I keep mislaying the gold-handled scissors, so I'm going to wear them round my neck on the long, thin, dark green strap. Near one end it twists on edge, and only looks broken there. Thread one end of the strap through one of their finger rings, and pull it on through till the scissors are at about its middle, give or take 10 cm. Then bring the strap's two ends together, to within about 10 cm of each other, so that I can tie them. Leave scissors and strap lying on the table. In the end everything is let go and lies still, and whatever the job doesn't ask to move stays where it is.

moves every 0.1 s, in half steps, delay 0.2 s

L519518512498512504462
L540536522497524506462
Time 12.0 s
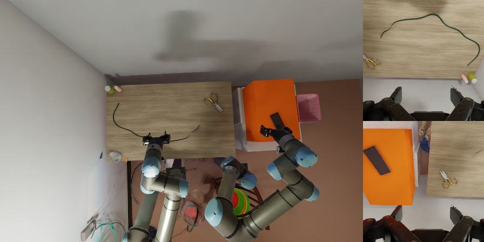C585 R629733266499587549400502495088 L465734255495587549400499492087

L574570544495544512462
L593588553495556514477
L608602563492564517493
L609600561492564515500
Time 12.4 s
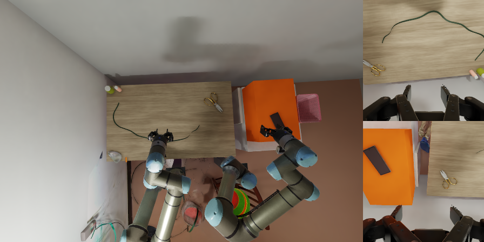C585 R629733266499587549400502495088 L476744261501588547401493515049

L609600561492564515500
L607602561492564515500
L609602561492566517500
L607602559492566517500
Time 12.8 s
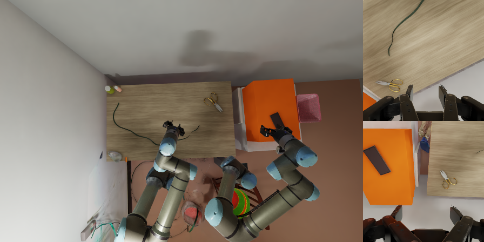C585 R629733266499587549400502495088 L496762272510591541417485553050

L609602559492566517500
L607600561492564515500
L608598563492564515500
L607600561492564515500
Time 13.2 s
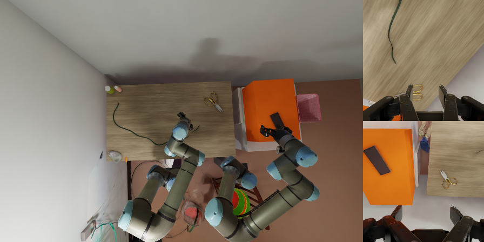C585 R629733266499587549400502495088 L515781283515594531447481583050

L609600561492564517500
L607600561492564517500
L608598563492564515500
L607600561492566515500
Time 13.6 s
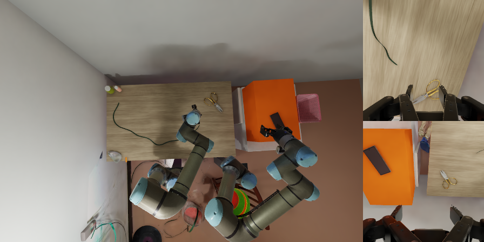C585 R629733266499587549400502495088 L534799294515597520486482597050

L609600561492566515500
L607602559494566518500
L607600561492564515500
L605602561492564517500
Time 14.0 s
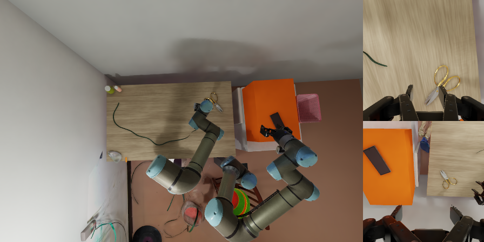C585 R629733266499587549400502495088 L554817305512599510528487595050

L604602563492564517500
L605602561494564518500
L582600546495550512500
L559598532495536510500
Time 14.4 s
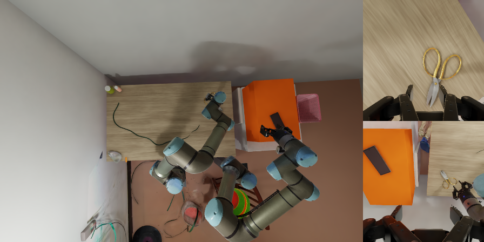C585 R629733266499587549400502495088 L573835317504600502564496577050

L525594515498516504500
L513588507500508502500
L500554500
L498524500
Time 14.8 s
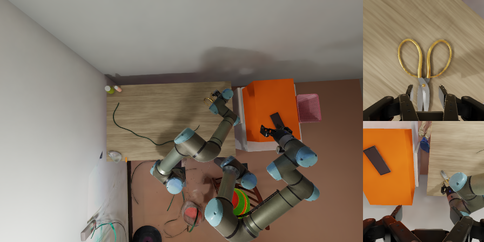C585 R629733266499587549400502495088 L580852321500600500575500566050

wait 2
L498514496
L497528494500502500500
L499534494
L500530498
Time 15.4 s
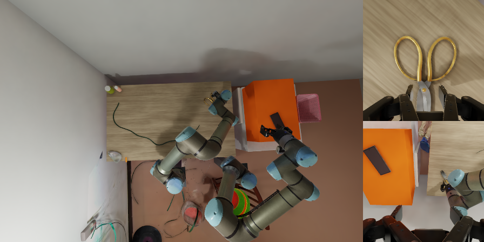C585 R629733266499587549400502495088 L580856320500600500576500565050

L502518498500500500460
L500510498500500500460
L502502500500500500460
L502500500500500500465
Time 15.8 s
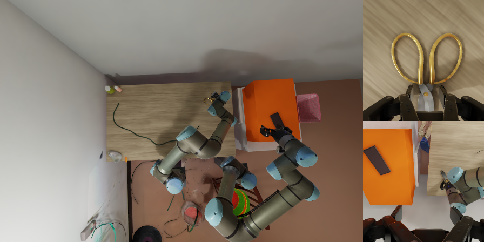C585 R629733266499587549400502495088 L580860320500600500576500565035

L502500500500500500474
L502500500500500500474
L502500500500500500474
hold
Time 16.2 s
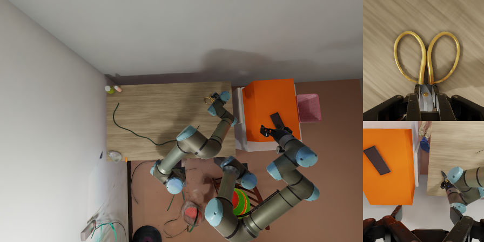C585 R629733266499587549400502495088 L580860320500600500576500565026

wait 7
L491464493
L483426488
L464422474500532500490
L451446469500562500490
L436478457500592500490
L434486457500598500490
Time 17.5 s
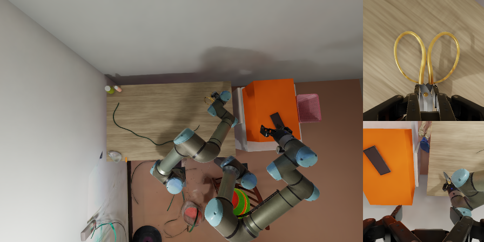C585 R629733266499587549400502495088 L575850316500600500586501551026

L430496453500602500490
L430496453500602500490
L430496453500602498490
L430496453500604498490
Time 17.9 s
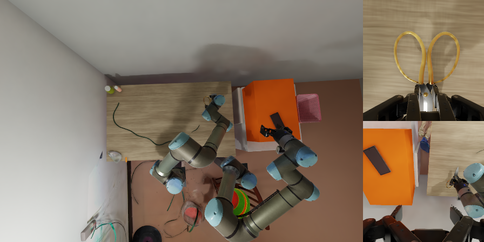C585 R629733266499587549400502495088 L563849307499600499600501491026

L430496453502604498490
L430496453502602500490
L430496453502602500490
L432496453500602500490
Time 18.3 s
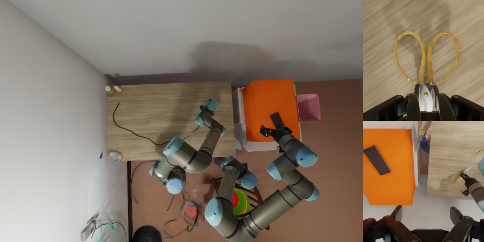C585 R629733266499587549400502495088 L550849298500600500573500432026

L432498453500604498490
L432500453500602500490
L436510455500590500490
L440518460500576500490
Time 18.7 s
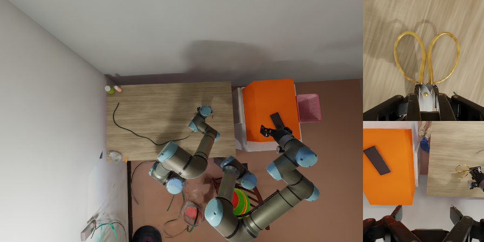C585 R629733266499587549400502495088 L538849290500600500517500401026

L445530464500562498490
L447536465500558498490
L468524477500534500490
L485512488500514500490
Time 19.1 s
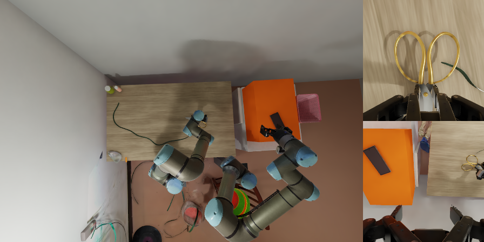C585 R629733266499587549400502495088 L528854283500600500473500404026

hold
hold
hold
hold
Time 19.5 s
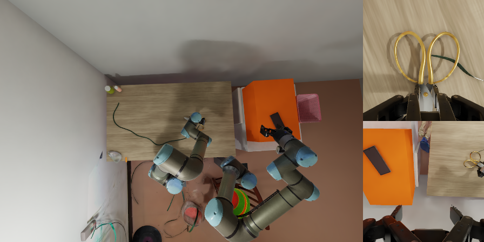C585 R629733266499587549400502495088 L526855282500600500467500405026

L502510502
L505522507
L503526506
L504522504
L502510502500500500514
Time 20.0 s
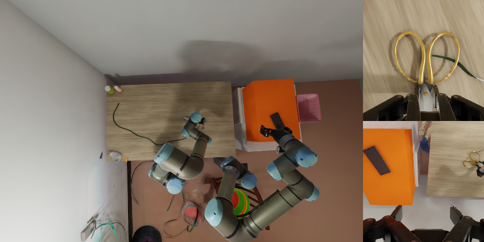C585 R629733266499587549400502495088 L527858282500600500467500405026

L500506500500500500511
L500500500500500500511
L500500500500500500507
hold
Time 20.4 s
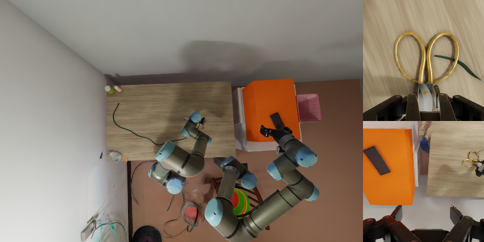C585 R629733266499587549400502495088 L527859282500600500467500405037

hold
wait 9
L502478498
L504456496500496500500
L513460489500464500500
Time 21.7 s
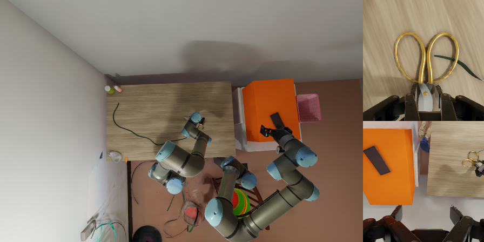C585 R629733266499587549400502495088 L527859282500600500467500405036

L522482482500434500500
L527502473500414500478
L529504473502414500478
L529504471500414500479
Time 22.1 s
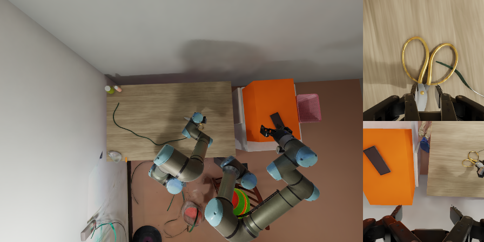C585 R629733266499587549400502495088 L530854280500600499500499400036

L529504473500414500493
L529504471500414500500
L529506471500414500500
L529504473500414500500
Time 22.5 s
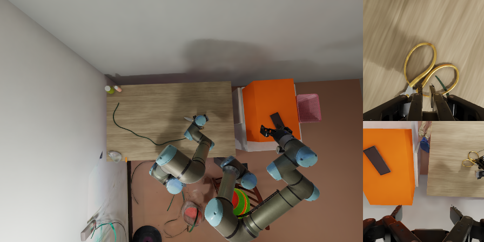C585 R629733266499587549400502495088 L535855274500600500551500414015

L527504473500414500500
L518502482500446500500
L509500491500476500500
hold
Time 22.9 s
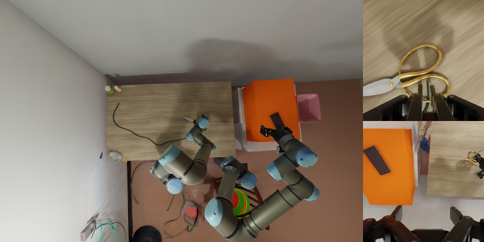C585 R629733266499587549400502495088 L540856270500600500587500451015

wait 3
L500510502
L498520502
L498526502
L496524500
L496518498
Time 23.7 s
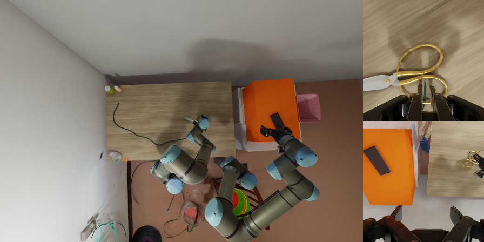C585 R629733266499587549400502495088 L540858270500600500587500451015

L496512498
L498508498
L498508498
L498506498500500500485
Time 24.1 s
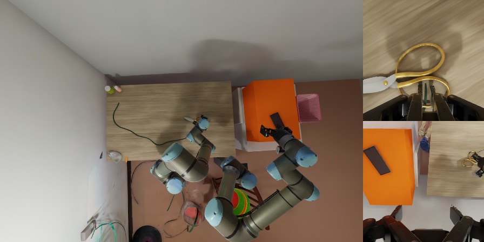C585 R629733266499587549400502495088 L540860270500600500587500451015

L498504498500500500485
L498502498500500500485
hold
hold
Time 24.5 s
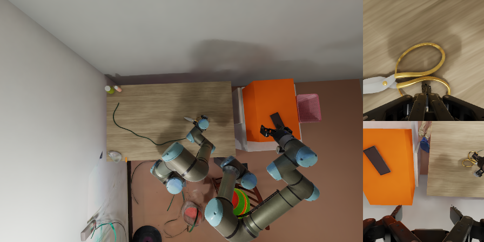C585 R629733266499587549400502495088 L540861270501600500587500451001

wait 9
L501494506515500491498
L505486511532500483498
L508480517538500480498
L512476519534500481498
L515480530515500491498
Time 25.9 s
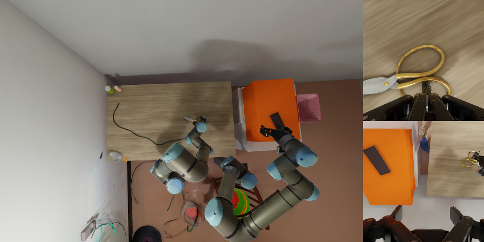C585 R629733266499587549400502495088 L540859271508599515587500450001

L519486534498500502498
L522492544481500510498
L520494544477500514498
L514500544475500514498
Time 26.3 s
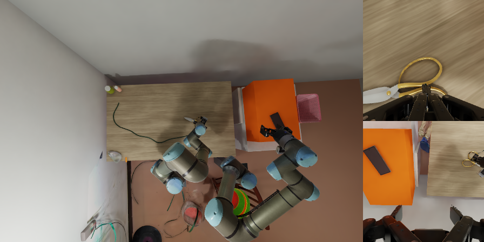C585 R629733266499587549400502495088 L544857277510598517587500450001

L512506539474500516498
L507516527483500510498
L505524515489500507498
L500520502
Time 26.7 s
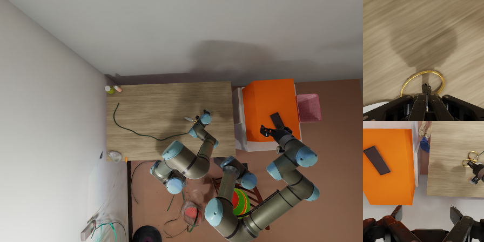C585 R629733266499587549400502495088 L546857284501600502587500450001

L502508504
L500500500500500500514
L500500500500500500510
L500500500500500500510
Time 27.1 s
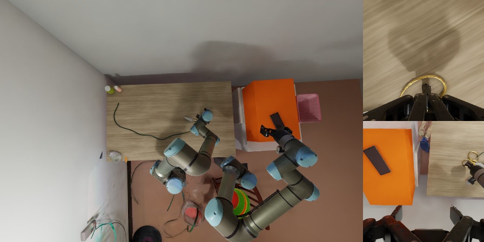C585 R629733266499587549400502495088 L546860284500600500587500450001

hold
hold
hold
hold
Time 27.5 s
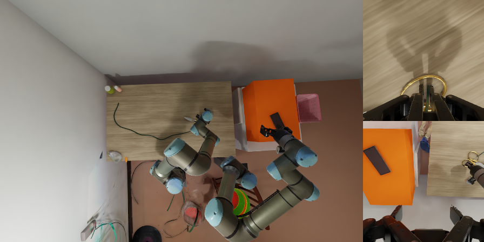C585 R629733266499587549400502495088 L546860284500600500587500450011

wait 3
L496502496
L493502489
L493502489
L498498496
hold
hold
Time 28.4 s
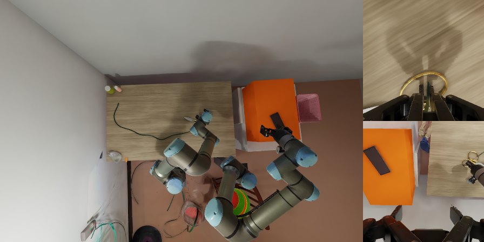C585 R629733266499587549400502495088 L545861283500600500587500450011

L502498500500500500489
L502498500500500500489
L500498500500500500489
hold
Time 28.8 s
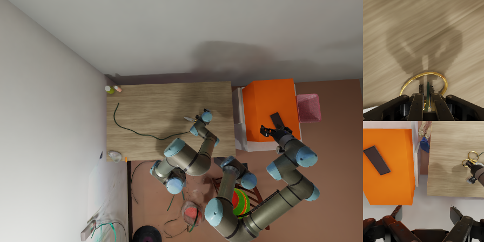C585 R629733266499587549400502495088 L546861283500600500587500450002

hold
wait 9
L504480504523500486497
L505460509545500474497
L503436506562500464497
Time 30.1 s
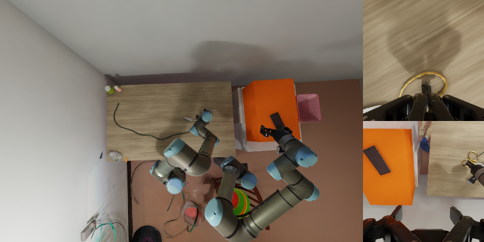C585 R629733266499587549400502495088 L546860283502600503587500450002

L504428504562500466498
L500412498562500464498
L500402496562500466497
L498390496555500467497
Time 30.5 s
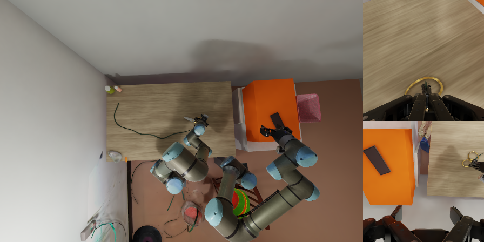C585 R629733266499587549400502495088 L546847284523588540587500450002

L499388494549500473498
L495376491532500483498
L495364489519500490498
L495354489509500495498
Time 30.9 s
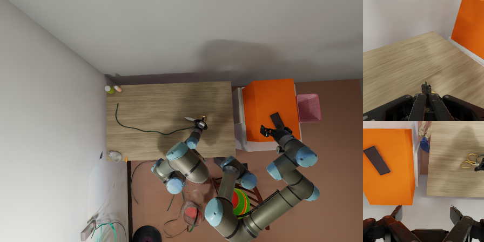C585 R629733266499587549400502495088 L546827283537566565587500450002

L495356489509500495498
L495356489509500495498
L495356489509500495498
L497356490509500495498
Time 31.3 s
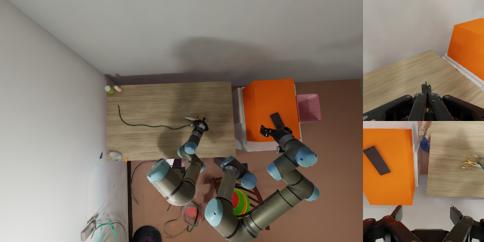C585 R629733266499587549400502495088 L544800281539561569587500450002

L497356490509500495498
L497356490509500495498
L497354492509500495498
L495354489509500495498
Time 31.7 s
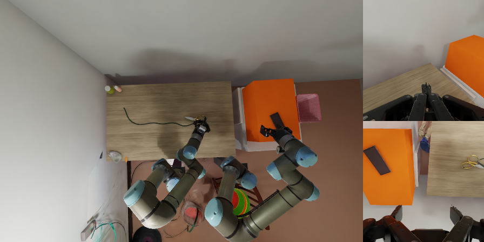C585 R629733266499587549400502495088 L543774279541556572587500450002

L495354489511500495498
L495354489511500495498
L497356490509500495498
L497382492506500497498
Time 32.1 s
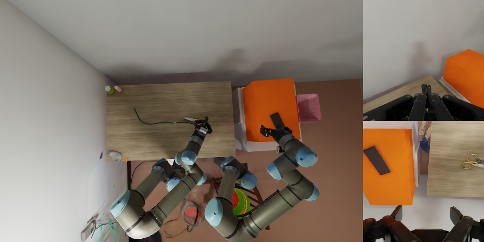C585 R629733266499587549400502495088 L542748277543550575587500451002

L499408494504500496498
L498454498
L500478498
hold
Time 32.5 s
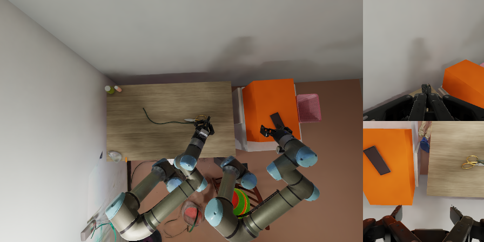C585 R629733266499587549400502495088 L542730276544547577587500451002

hold
hold
hold
hold
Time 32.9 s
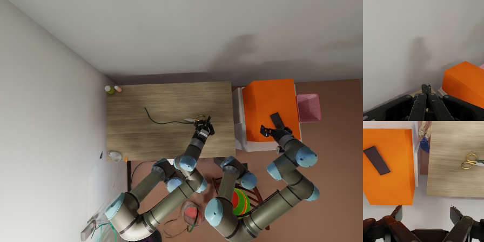C585 R629733266499587549400502495088 L541730276544547577587500451002

hold
L477516506496490500498
L455532510492480499498
L412560517486462499498
L390576519482452498498
L371586523478444498498
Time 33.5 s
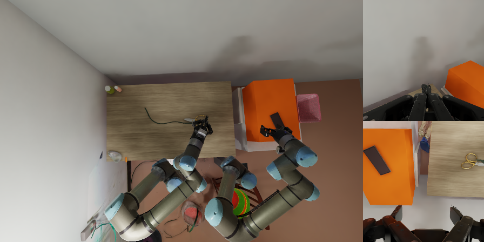C585 R629733266499587549400502495088 L535735278536550579592497460002

L371586521476442498498
L371586523478442498498
L373590522478442498498
L373590522478444498498
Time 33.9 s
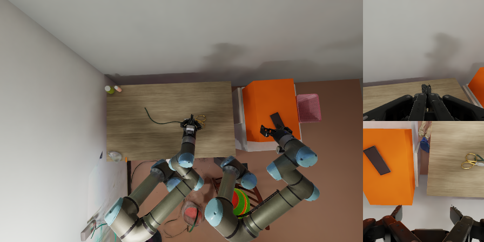C585 R629733266499587549400502495088 L512750282508561579600493496002

L373590522476444498498
L375590522476444498498
L379592522478442498498
L385598523478442498498
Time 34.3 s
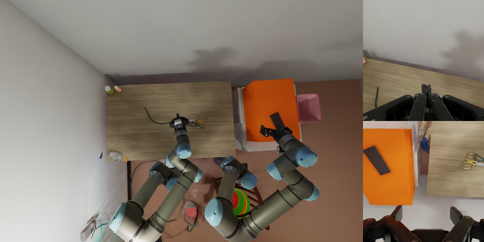C585 R629733266499587549400502495088 L489767286482572567595494532002

L387602525478442498498
L393606526479446490498
L397610526481448484498
L403614527484452476498
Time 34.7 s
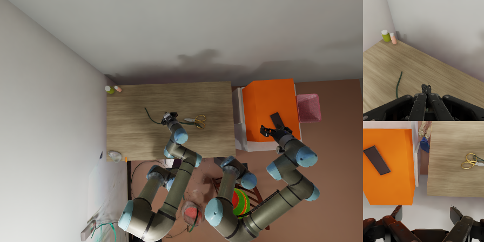C585 R629733266499587549400502495088 L468785290463580546577499564002

L409618529486454475498
L415622530487454473498
L419624530487454473498
L422626533487454473498
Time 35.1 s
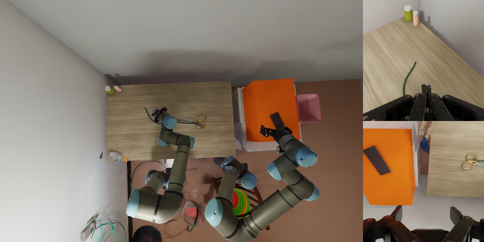C585 R629733266499587549400502495088 L452806295465590528555495584002

L424628533489454473498
L426628533489454473498
L427628531489454473498
L424622533489456473498
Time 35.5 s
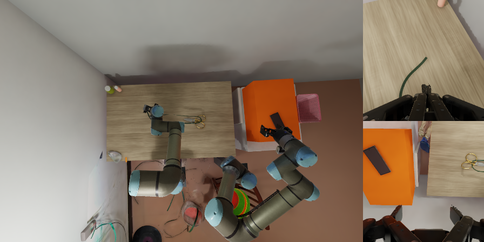C585 R629733266499587549400502495088 L438829301476596511527495596002

L422618535488458475498
L424588535492474481498
L431562531495490487498
L433538530499500492498
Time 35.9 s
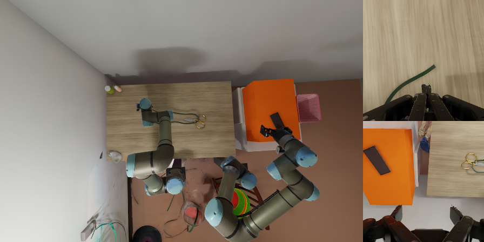C585 R629733266499587549400502495088 L424850307490599500502500600002

L431536531501500492498
L456522522
L481512508
hold
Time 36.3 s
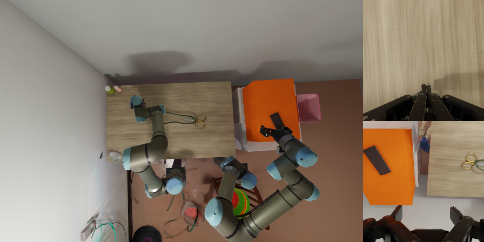C585 R629733266499587549400502495088 L413856312494600500502500600002

hold
hold
hold
L482506502
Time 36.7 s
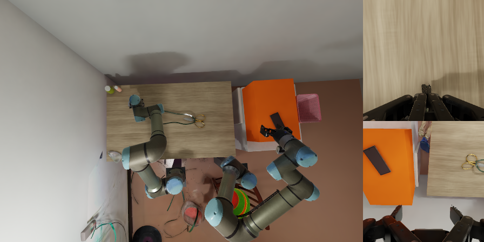C585 R629733266499587549400502495088 L413856312494600500502500600002

L463510504
L449514505
L449514505
L459516504
L468516503
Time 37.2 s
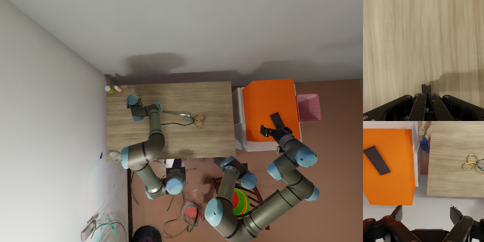C585 R629733266499587549400502495088 L406858313494600500502500600002

L484510500
L492504501
hold
hold
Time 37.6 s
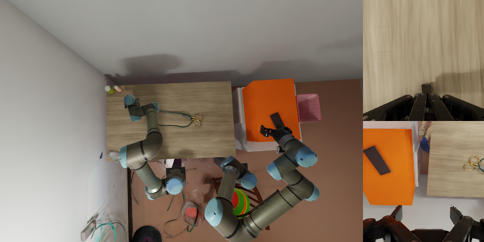C585 R629733266499587549400502495088 L402860313494600500502500600002

hold
L498500502500500500518
L498500502500500500518
L498500500500500500518
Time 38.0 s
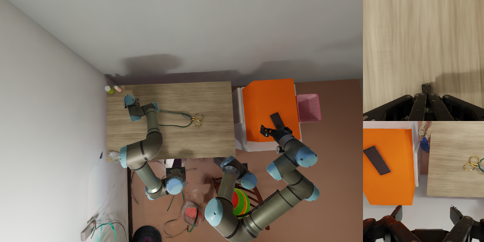C585 R629733266499587549400502495088 L402860314494600500502500600002

L500500498500500500508
hold
hold
hold
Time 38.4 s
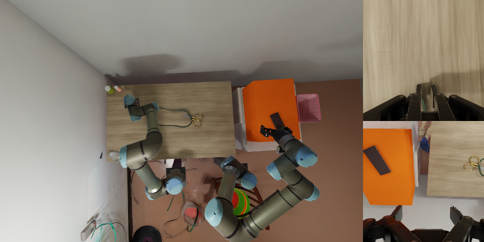C585 R629733266499587549400502495088 L402860314494600500502500600020

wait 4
L500466500
L502432500
L519402494500500500540
L535400491500500500540
L564400482500500500540
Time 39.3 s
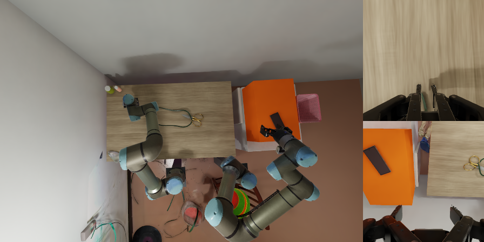C585 R629733266499587549400502495088 L402851313494600500502500600020

L579402478498500500540
L591402473500500500540
L589402473500500500530
L558438482500500500518
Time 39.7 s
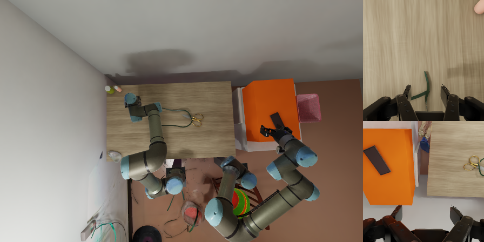C585 R629733266499587549400502495088 L415833310495600500502500600069

L525474492500500500505
hold
hold
hold
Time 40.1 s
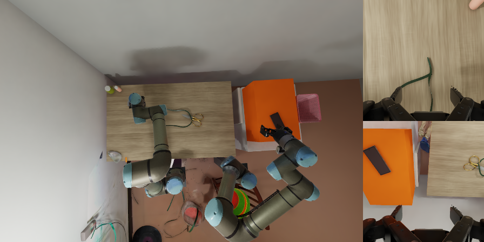C585 R629733266499587549400502495088 L423825307494600501502500600087

hold
hold
hold
hold
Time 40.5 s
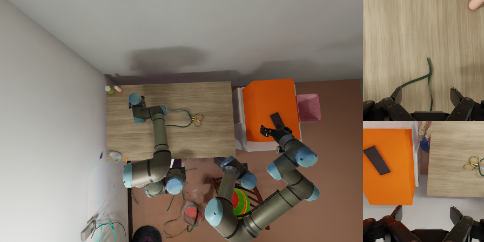C585 R629733266499587549400502495088 L423825307494600501502500600087

hold
hold
hold
hold
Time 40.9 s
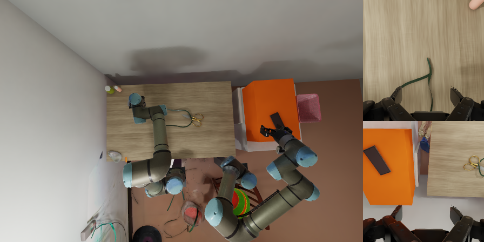C585 R629733266499587549400502495088 L422825307494600500502500600087

hold
hold
hold
hold
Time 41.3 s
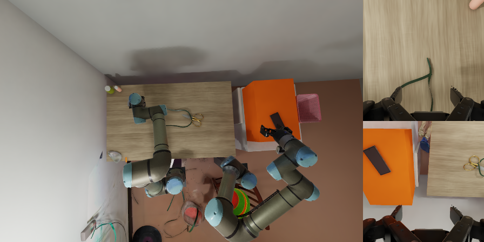C585 R629733266499587549400502495088 L422825307494600500502500600087

done
